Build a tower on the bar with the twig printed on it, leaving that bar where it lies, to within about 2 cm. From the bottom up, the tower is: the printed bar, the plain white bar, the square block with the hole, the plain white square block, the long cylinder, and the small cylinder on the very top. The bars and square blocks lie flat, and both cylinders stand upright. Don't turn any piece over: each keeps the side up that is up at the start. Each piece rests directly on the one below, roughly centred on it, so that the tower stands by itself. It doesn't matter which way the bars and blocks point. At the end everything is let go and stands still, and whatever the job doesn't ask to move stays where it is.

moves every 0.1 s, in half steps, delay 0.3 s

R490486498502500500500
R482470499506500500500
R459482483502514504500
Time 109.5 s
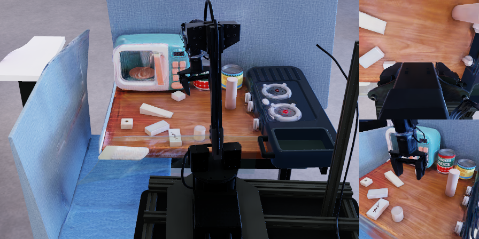C532 R513666548511599494401510489052

R443496472500532506500
R429512472504548508500
R421522474506560510500
R421534474506566508500
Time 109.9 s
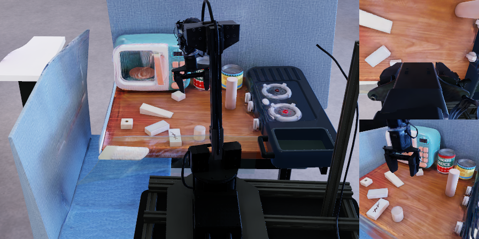C532 R508663546510599495401510496052

R425544472504570506500
R435552474504564506500
R443558478504558504500
R461558483502546502500
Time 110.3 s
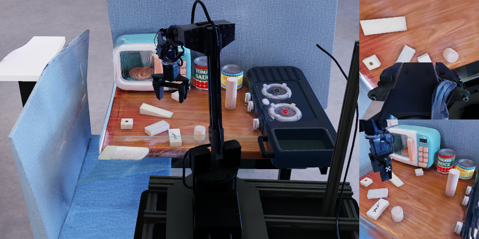C532 R495667541504600495407505536052

R476554487500532502500
R492540494500522502500
R500528500500516502500
R500514502500510502500
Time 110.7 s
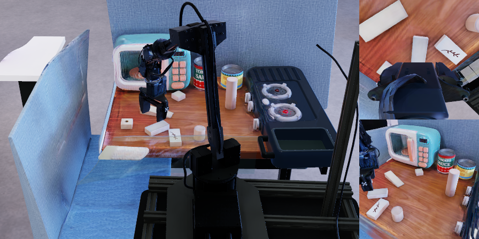C532 R483679537500600500432500573052

R502506502
R502504502
R502504502
hold
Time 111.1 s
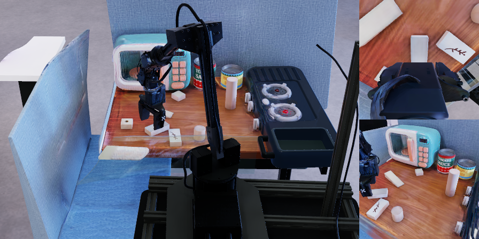C532 R482683536499600500437500578052

hold
hold
hold
hold
hold
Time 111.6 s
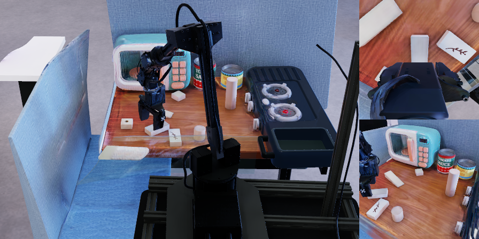C532 R482683536499600500438499578052

R508510502500504500500
R516518508500508500500
R514522506500506500500
R510522504
R504518500
R502514500
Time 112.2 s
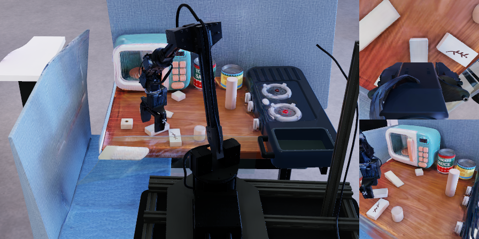C532 R483686537498600500440499580052

R498508498
R498504498
R500502498500498500470
R498500500500498500470
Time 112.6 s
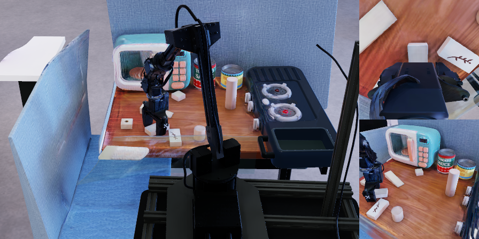C532 R484689537498600500441499581052

R498500500500498500483
R500500500500500500494
R500500502500500500494
R500500500500500500494
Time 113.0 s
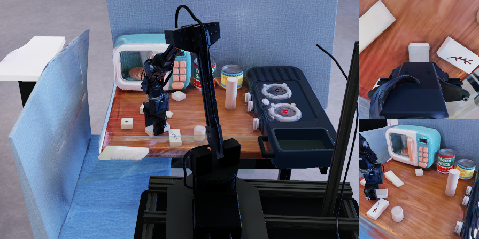C532 R484689537498600500441499581029

R498500500500498500504
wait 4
R498484504
R494466510504500502500
R498452506504490502500
R500440500504476502500
R521450479502462500500
R543464461502452500500
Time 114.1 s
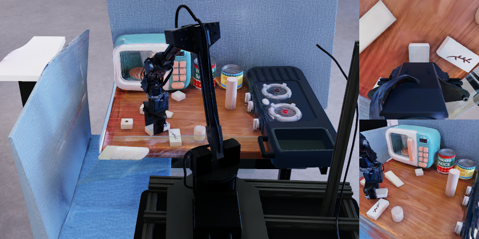C532 R484688537499600499440500580029

R553476456502452500500
R551482466506456502500
R539494477506466502500
R531504481504476500500
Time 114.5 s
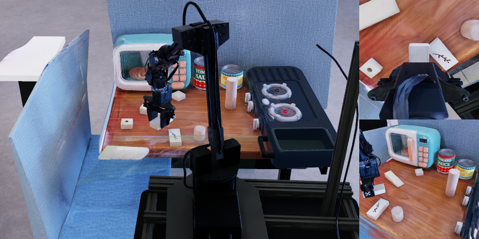C532 R489681531499600498419500558029

R518510489502484500500
R510514498502492500500
R504508502
hold
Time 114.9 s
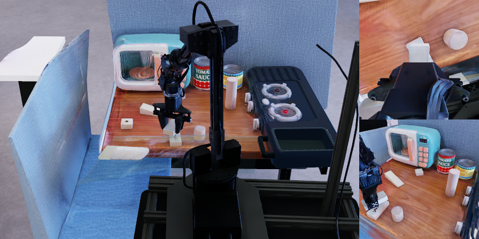C532 R496681526499600498407500537029

hold
hold
hold
R502506500
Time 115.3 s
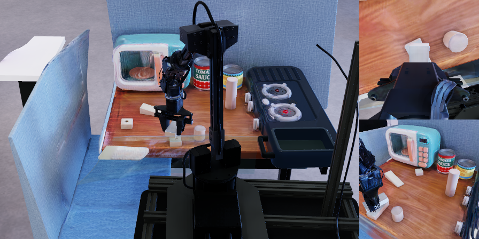C532 R496683526499600500406499535029

R502514500
R502516498
R502514498
R502510498
R502508498
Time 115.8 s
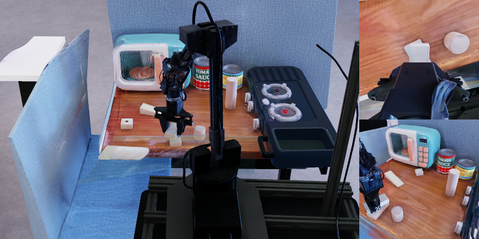C532 R496684526499600500406499535029

R500504500498498500516
R500502500498500500516
R500502500500502500510
hold
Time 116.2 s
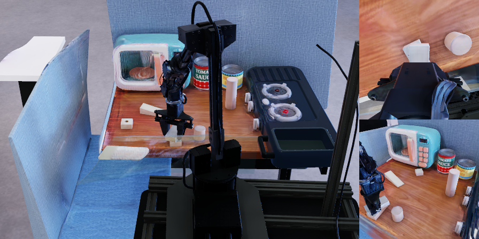C532 R496686526499600500406499534031

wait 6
R498482504502498500508
R496464510504498502508
R480454515502494502500
R467448517504490502500
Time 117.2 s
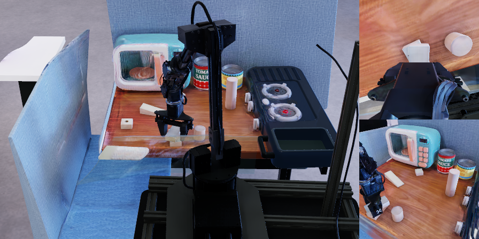C532 R496686526499600500406499534045

R443466530502480500500
R425484540500472496500
R415498545500470496500
R411506541498468498500
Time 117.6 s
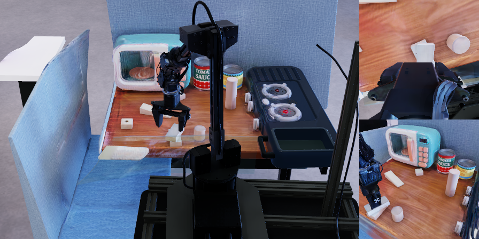C532 R493679529498600501405498531050

R415510539498468498500
R421514536498472498500
R437520528498480496500
R451524522498486496500
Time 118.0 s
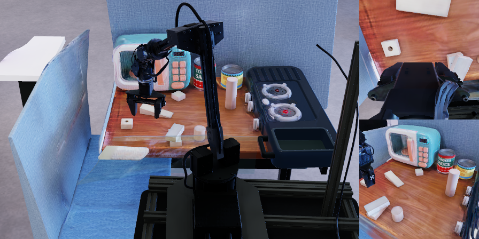C532 R476677538497600501401497514050

R472524513498490498500
R490522508500492498500
R498510504
hold
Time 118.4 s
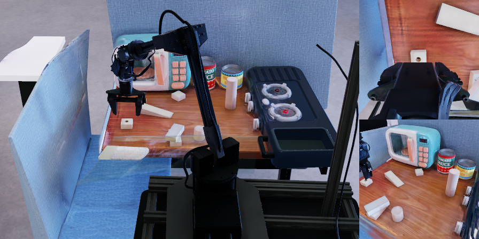C532 R464680544497600500400497503050

R498498504
R496498502
hold
hold
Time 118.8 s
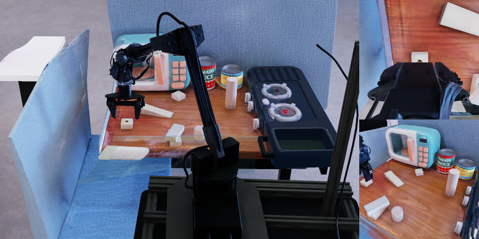C532 R464683544498600499400498501050

hold
hold
hold
hold
hold
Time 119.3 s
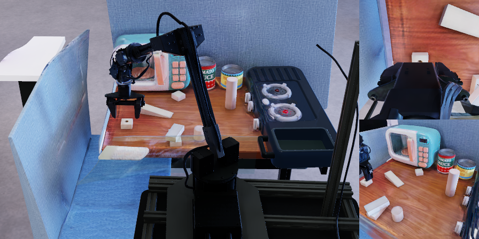C532 R464683544498600499400498500050

R504514496498500498500
R508528492
R506532492
R506528492
R506522494
R504520494
R502514496
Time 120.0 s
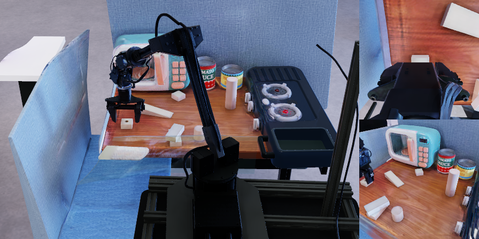C532 R464686544498600500400498500050

R502510496
R502506498498500498471
R502502498498500500471
R502502496498502500483
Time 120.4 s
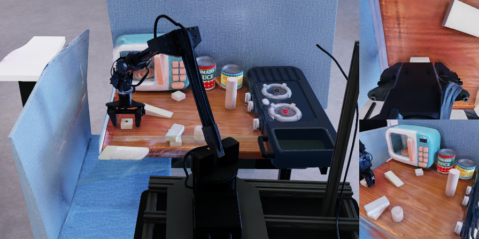C532 R464689544499600500400499500050

R502502496498502500493
R502500498498502500493
R502500498498502500493
hold
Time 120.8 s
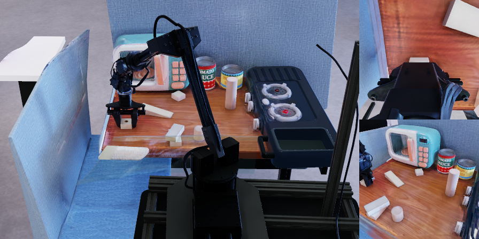C532 R464690544499600499400499499029

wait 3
R498482502502500500490
R496464508
R514456498
R532450491502500500490
R555450478502492500490
R571454474504486502490
R581458466504484504490
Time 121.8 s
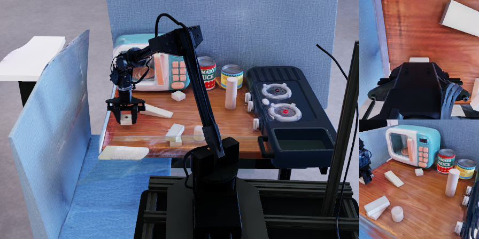C532 R465685543499600499400499499029

R583462461504484506490
R581472462504486504490
R579480466504486504490
R565492474504490502490
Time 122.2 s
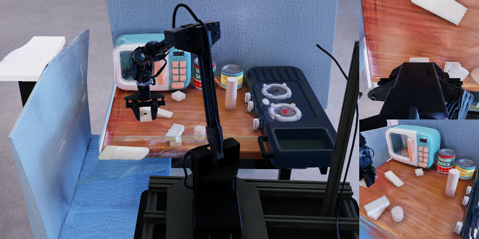C532 R478679537501600498401500488029

R553500480504496502490
R530510489
R512516496500500500490
R502508500
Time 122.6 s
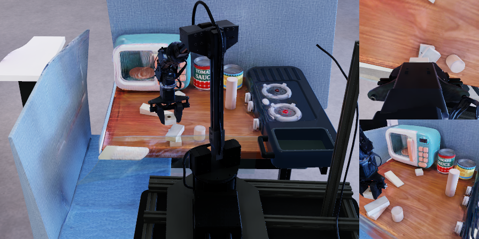C532 R494677529500600498403500474029

R500504498
hold
hold
hold
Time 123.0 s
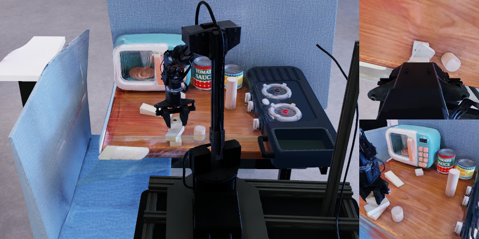C532 R497678528500600499404500474029

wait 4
R500508500
R500516500
R498518496
R494514494498498500490
R496508496
R500506498
R502504500500502500515
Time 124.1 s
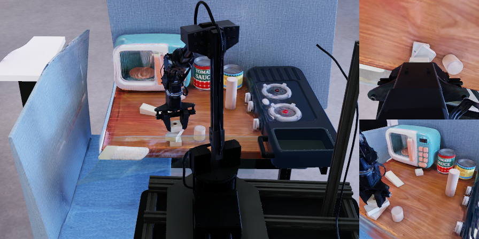C532 R497681528500600499404500473029

R500502498500502500515
R500500500500500500511
hold
hold
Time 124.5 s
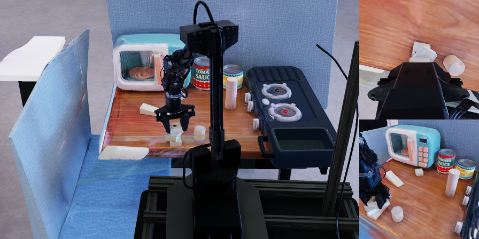C532 R497682527500600499404500473033

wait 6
R498482504
R496464506502500502500
R501452524506498504500
R507446542510496504500
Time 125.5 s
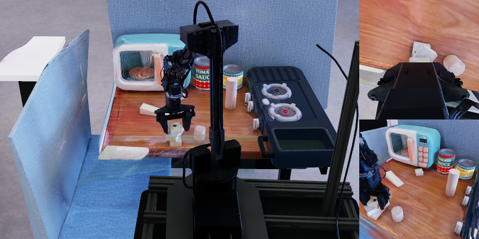C532 R497682527500600499404500473043

R512466572512490504500
R515484596512484504500
R515498610514480506500
R515506612516476506500
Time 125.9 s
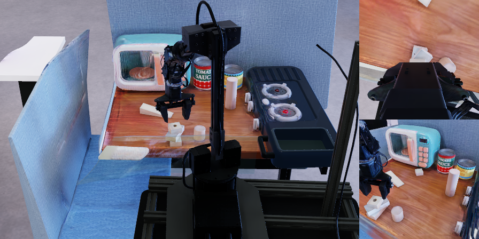C532 R497675533498600503405499469043

R515510612516476508500
R515512610514476508500
R515522600510480508500
R515528590506482508500
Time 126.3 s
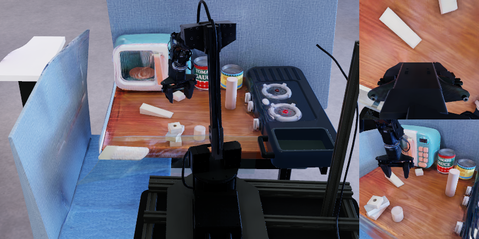C532 R498673554493599513413500452043

R512534570504486504500
R512540550500492502500
R505536524500496502500
R502532506500498502500
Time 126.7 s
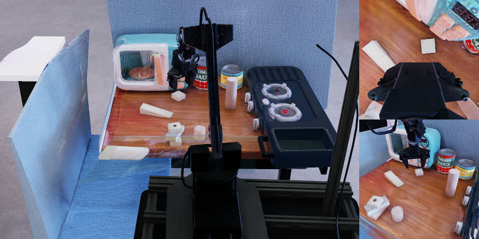C532 R499675573485597520421500439043

R502516500
R502506500
hold
hold
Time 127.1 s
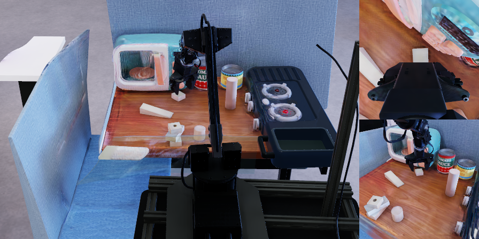C532 R500682579482596520424499435043

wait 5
R494508504502498500500
R486516506
R488522506
R492522506
R492520502
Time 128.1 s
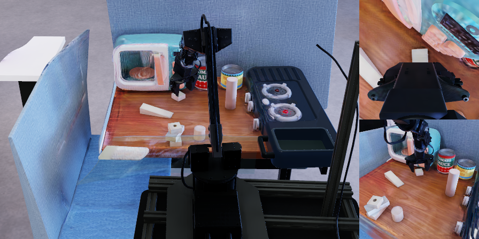C532 R500683580482596520424500435043

R494518496498498500500
R496510498
R498502502500500500500
R500500502500500500478
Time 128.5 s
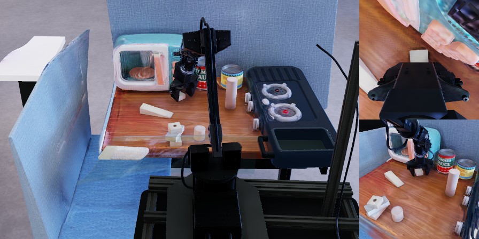C532 R500688580482596520424499435043

R498498502502500500478
R498498502502500500488
R496498500500500500494
R496498500500500500494
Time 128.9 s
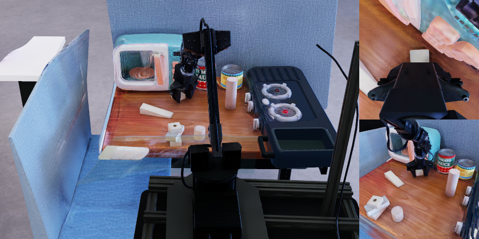C532 R500689580483597519424499435031

R498498500500500500494
R496498500500500500504
R496498500
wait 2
R498486494
R500474490502500500500
R499458476502498500500
R497442464500496500500
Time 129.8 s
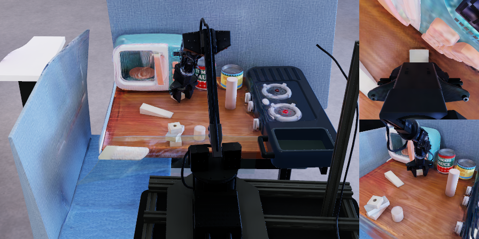C532 R500689580483596520424499435028

R498438442
R498442420506500500500
R497450402506502500500
R495454394504504502500
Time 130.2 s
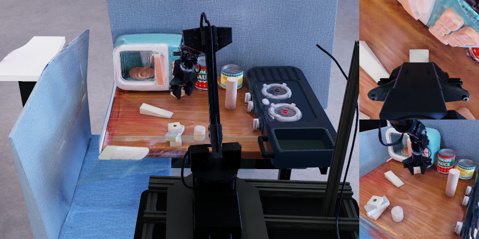C532 R500682574482597519424499435028

R493460390
R495466388
R497474396
R497480402506498500500
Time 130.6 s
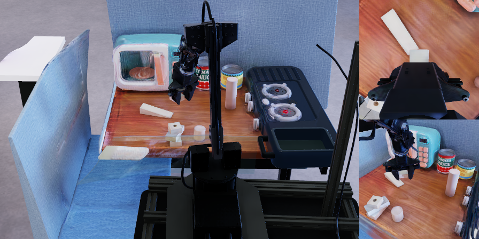C532 R499676553483597518424499435028

R498490422
R496496438
R499508464502500498500
R502514484
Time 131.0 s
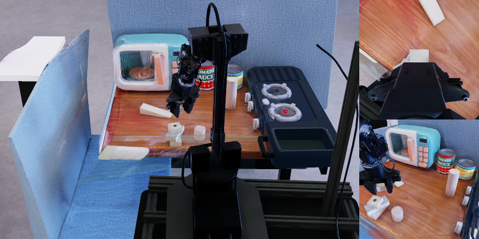C532 R499673532482597518424498435028

R502510496
R502506496
hold
hold
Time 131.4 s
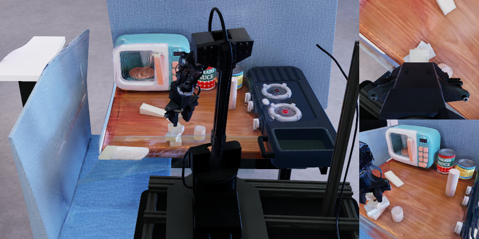C532 R498674525482596520423499436028

R500510498
R498518496498498502500
R500520496
R502518496
R502512498
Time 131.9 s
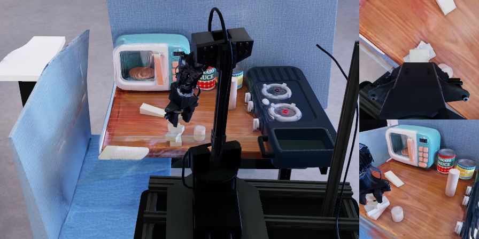C532 R498675525482596521424500435028

R500508498
R502504500500500500516
R500502500500500500516
R500502498500502500510
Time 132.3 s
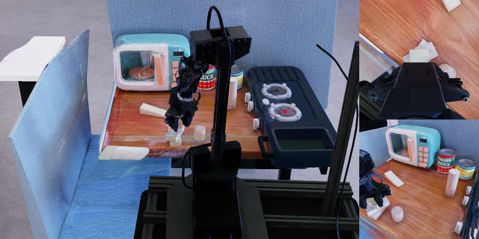C532 R498678525482596519424499435028

R502502500
hold
hold
hold
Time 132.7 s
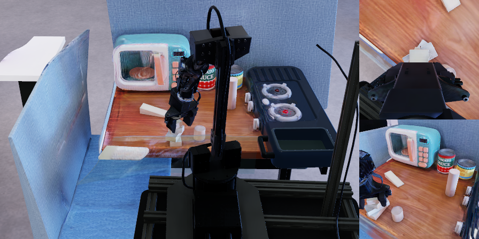C532 R498678525482596520424500435043

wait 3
R498482502
R498462506502500500500
R510442516502500498500
R521428527504502496500
R550442557498500492508
R570458580492494490508
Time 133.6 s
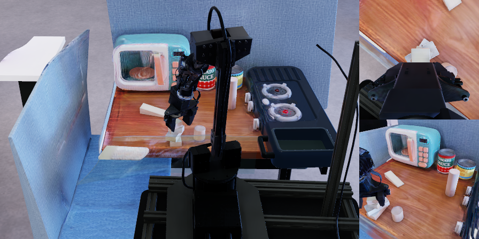C532 R498676524482597518423497436043

R587474593490496486505
R591484593486500484500
R589488593484498486500
R589492593484496486500
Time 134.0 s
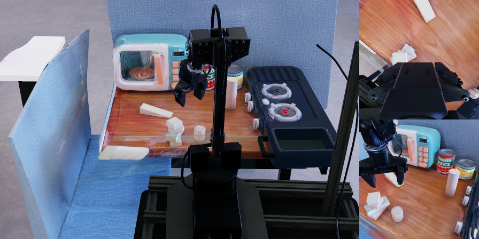C532 R507664537485598515426499433050

R587500587486498486500
R581504584488498488500
R566510566492498490500
R554514552494498492500
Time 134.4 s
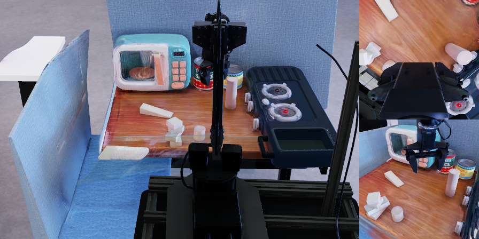C532 R521661554492600506428499431050

R533518531494498496500
R519518519500498496500
R508510506
R506500500
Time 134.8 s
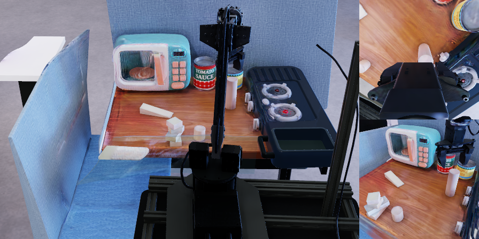C532 R533662568498600501429499430050

R508494502
R506496502
R506494502
R506494502
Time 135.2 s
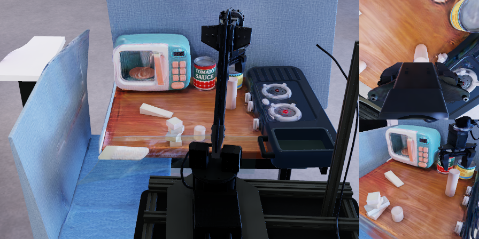C532 R534664570498600499429498430050

R504496502
hold
hold
hold
R502518496498500500500
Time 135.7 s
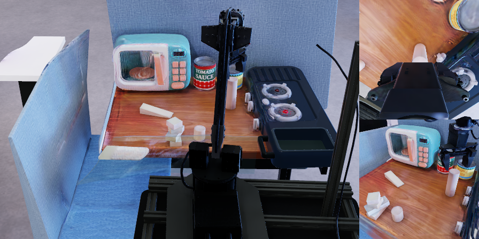C532 R535664570499600499429499429050

R500536492
R500542492
R500544494
R494532496
R486526498496498500500
R494518500
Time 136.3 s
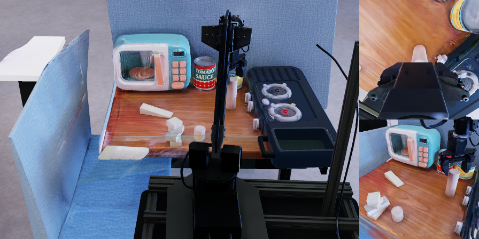C532 R535669570500600500429500429050

R500512498
R498508498500500500471
R500504500500500500471
R498504498500500500483
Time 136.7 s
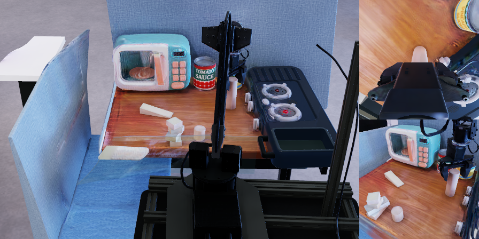C532 R535673570500600499429499429050

R498504498498500500492
R498502498498500500492
R498502498500500500492
R498502498
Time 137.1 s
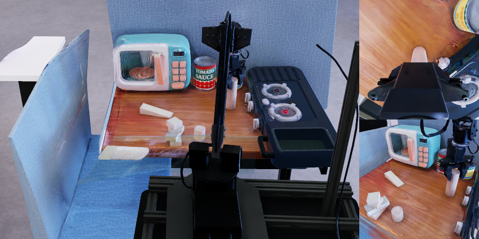C532 R535673570500600499429499429030

R498504498
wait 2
R500482500
R498462504502500500490
R490448490502502500490
R481438477500504500490
R457428453
R434432436
R418436424
R412440423510498500490
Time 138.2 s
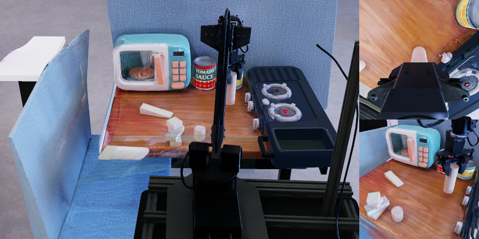C532 R533666566499600497429498430030

R409450417510498500490
R407454415508496500490
R414462421508496502490
R418470424508496502490
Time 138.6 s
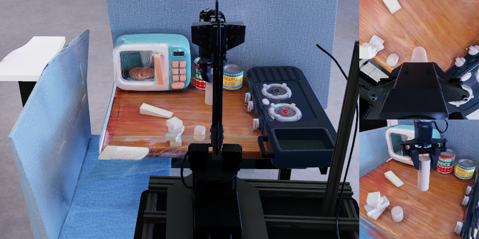C532 R518658550500600496428497431030

R432482434
R444490446504494502490
R465498469
R482502489
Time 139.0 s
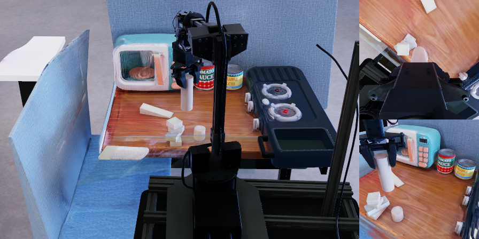C532 R502653533500600498428498431030

R492498498
R496494500
R498492500
R498492502
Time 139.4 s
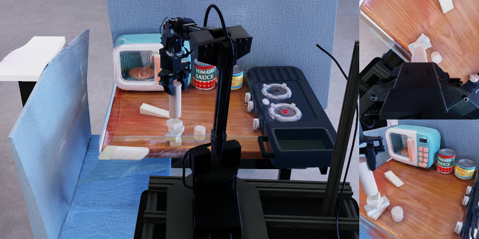C532 R496654527500600498429498429030

R498492502
R496492502
R498492502
R498496500
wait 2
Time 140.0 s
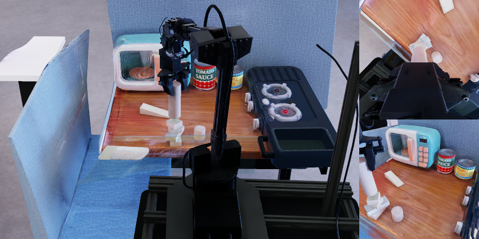C532 R496654527500600498429498429030

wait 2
R502512500
R502524500498502498490
R502526498
R502522498
R502520498
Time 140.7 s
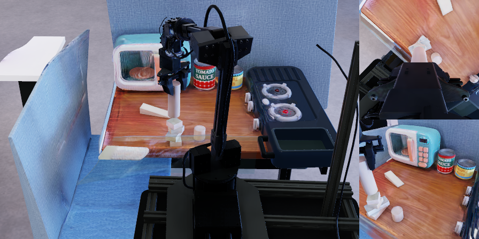C532 R496655528499600500429499430030

R502514498
R500512498496498498515
R502510498496500498515
R502508498496500498510
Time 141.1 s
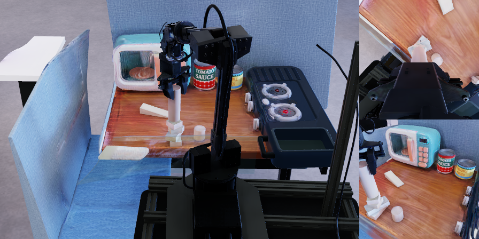C532 R496657528499600500428499430030

R502508498
R502508498
R502506500
R500504500
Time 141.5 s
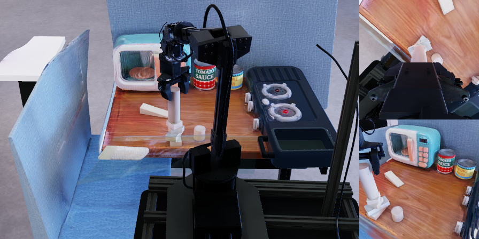C532 R496657528499600500429499430043

hold
hold
hold
R500480500502500500508
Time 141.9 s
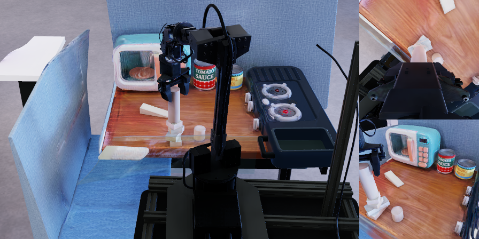C532 R496658528500600498429499430043

R498460502502500502508
R506440500
R512422498
R543458483508490508500
R573498468512482514500
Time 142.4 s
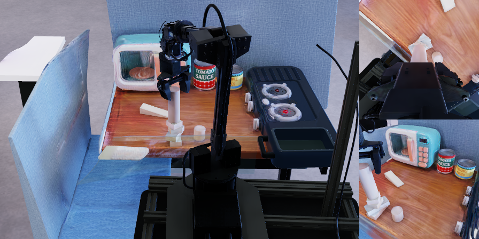C532 R496655527501600497429498430050

R574548494510484514500
R555578530510482516500
R535598531504488510500
R523608519496498506500
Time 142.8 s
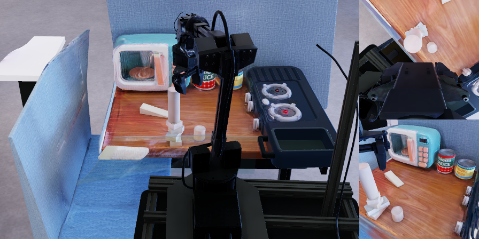C532 R506651524498600502438500421050

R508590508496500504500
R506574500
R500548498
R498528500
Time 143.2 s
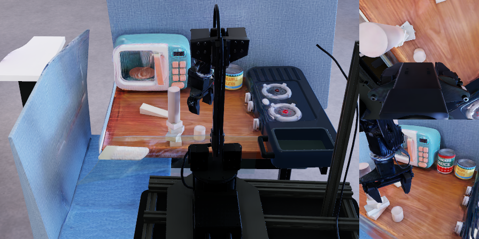C532 R512669530492599506446501416050

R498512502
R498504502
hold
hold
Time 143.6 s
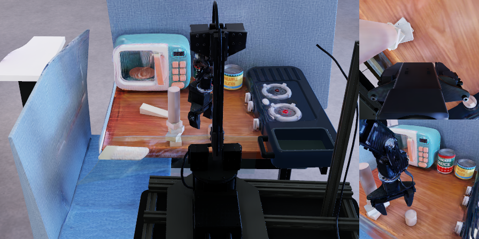C532 R512678530492600505445499416050

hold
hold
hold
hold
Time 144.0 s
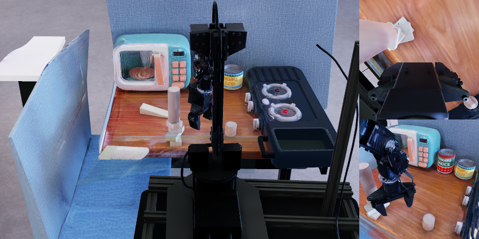C532 R512679530491600504445499416050

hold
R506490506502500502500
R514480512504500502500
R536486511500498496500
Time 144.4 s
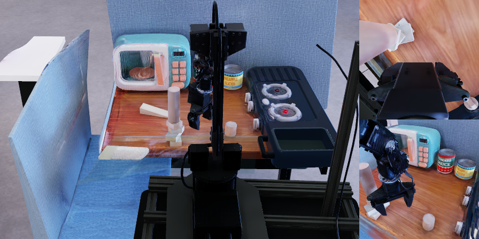C532 R512679530491599505445499416050

R554496512496496492500
R570500514494496488500
R581502516490496486500
R570504514490498488500
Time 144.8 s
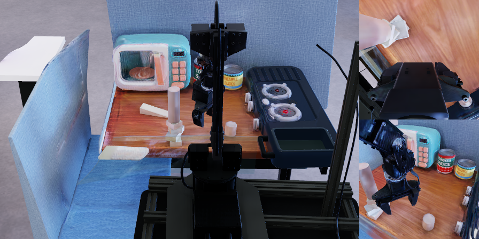C532 R516677532490599506446500416050

R558506510494500490500
R536508501494498494500
R522508495494500496500
R510504496
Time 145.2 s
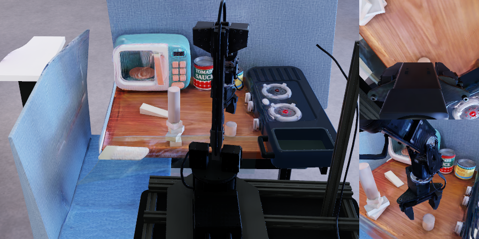C532 R529678535497600501449500414050

R506500498
R504498500
R504498500
R506498500
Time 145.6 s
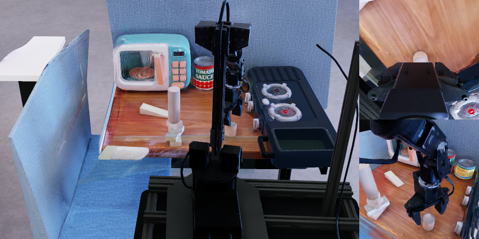C532 R532679535499600499449499414050

R504498500
hold
hold
hold
R502516496
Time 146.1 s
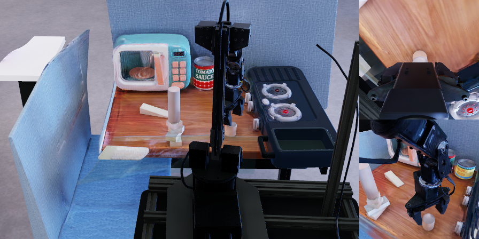C532 R532679535500600499450499414050

R500530494
R496534498500498500500
R492536496
R494528498
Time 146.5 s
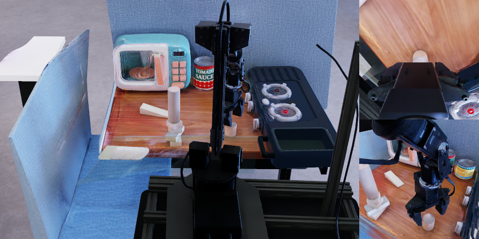C532 R533680535500600498450499414050

R496522496
R498514498
R500510498
R498506500502500500471
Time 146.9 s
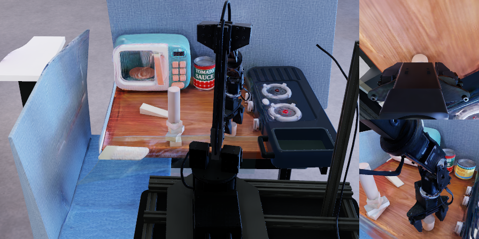C532 R533686535500600498449498414050

R498504500502500500471
R498504498502500500483
R498504498500500500493
R498502498500500500494
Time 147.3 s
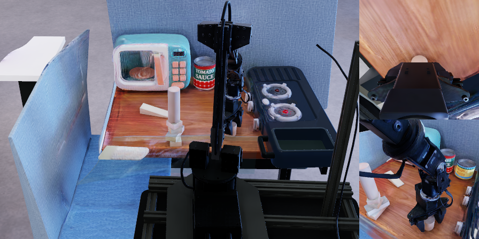C532 R533687535500600498449498414034

R498502498500498500494
R500502498500500500504
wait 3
R504484502502500500500
R510468504504504500500
R506444504
R502424506
R480400509
R460384505
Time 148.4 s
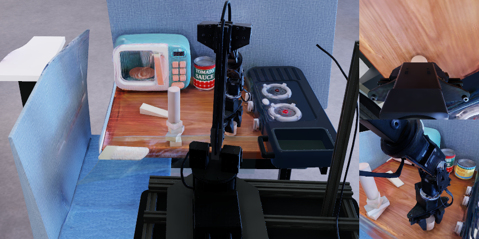C532 R533685534500600498449498414029

R440378502508498500500
R428384496508496498500
R416394491508496498500
R406402489508496500500
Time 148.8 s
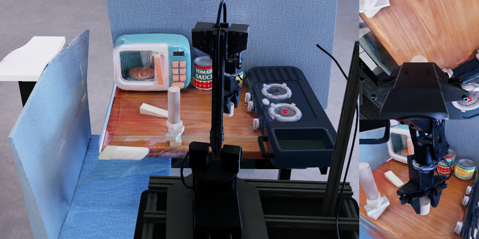C532 R528668533499600496448496414029

R399418485506494500500
R399432483506494500500
R414464487504494502490
R426486492504494502490
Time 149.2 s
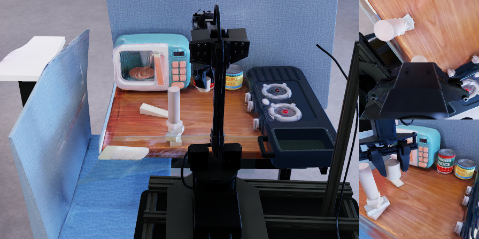C532 R512650531500600497448498415029

R460506493500498500504
R486514496
R498510498500502500490
hold
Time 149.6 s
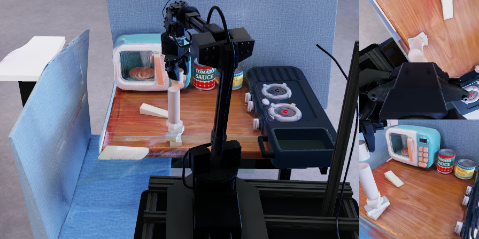C532 R498644528500600499449499414029

R500496502500502500504
R500496502
R500496502500502500490
R500496500
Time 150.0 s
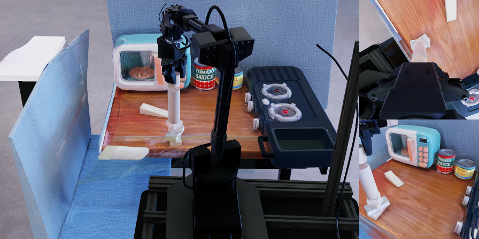C532 R496646527500600498450498413029

R500498500500500500504
hold
R500504500502500500490
R500512500
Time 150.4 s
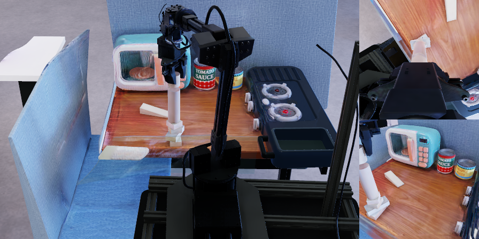C532 R496647527500600498450498414029

R500514500502500500504
R500516498
R500512500498500500490
R500508498
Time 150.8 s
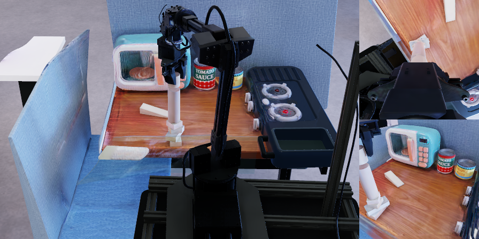C532 R496647528500600499449499414029

R500504498500498500516
R500502500500498500516
R500502500500500500511
hold
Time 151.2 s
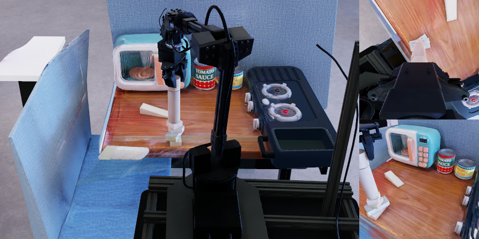C532 R496649528500600498449499414031

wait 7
R498482500
R498462500502500502500
R504440500
R510426498504504500500
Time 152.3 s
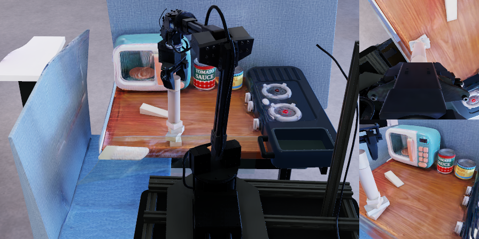C532 R496649527500600498449499414043

R511436478502504500500
R517456457
R513474460
R507484472
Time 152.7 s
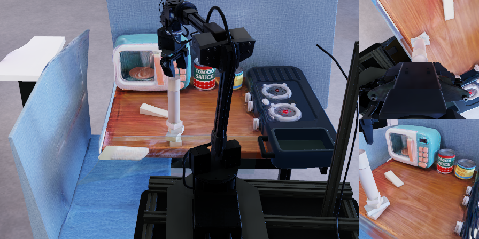C532 R497640526501600498449498414043

R504492484
R502496492
R502496494
R502496496
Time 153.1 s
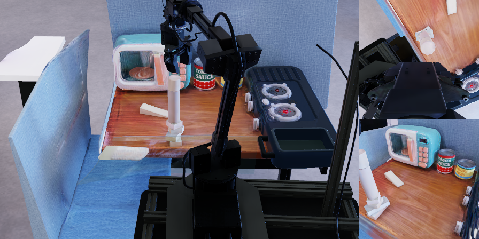C532 R498635521500600499449499414043

R502496496
R502496496
R502498498
hold
hold
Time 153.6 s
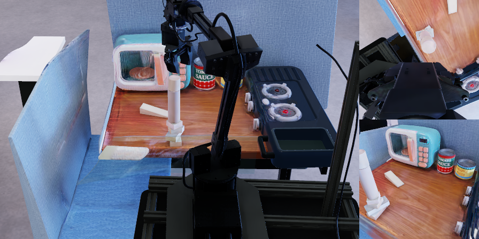C532 R499635521500600499449499414043

hold
hold
hold
hold
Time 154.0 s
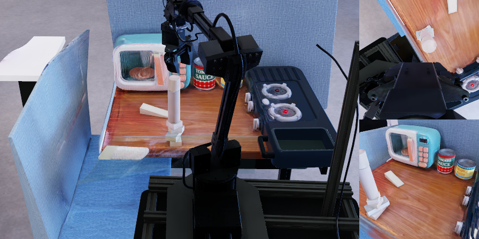C532 R499635520500600499448499414043

hold
hold
hold
hold
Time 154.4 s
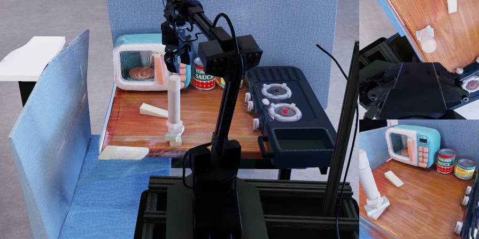C532 R499635520500600499448499414043

hold
hold
hold
hold
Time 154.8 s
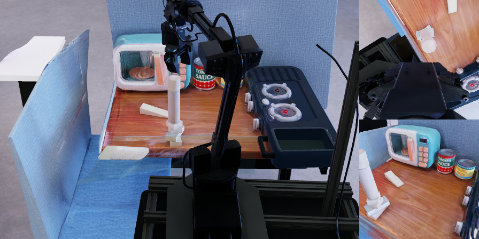C532 R499635520500600499448499414043

done
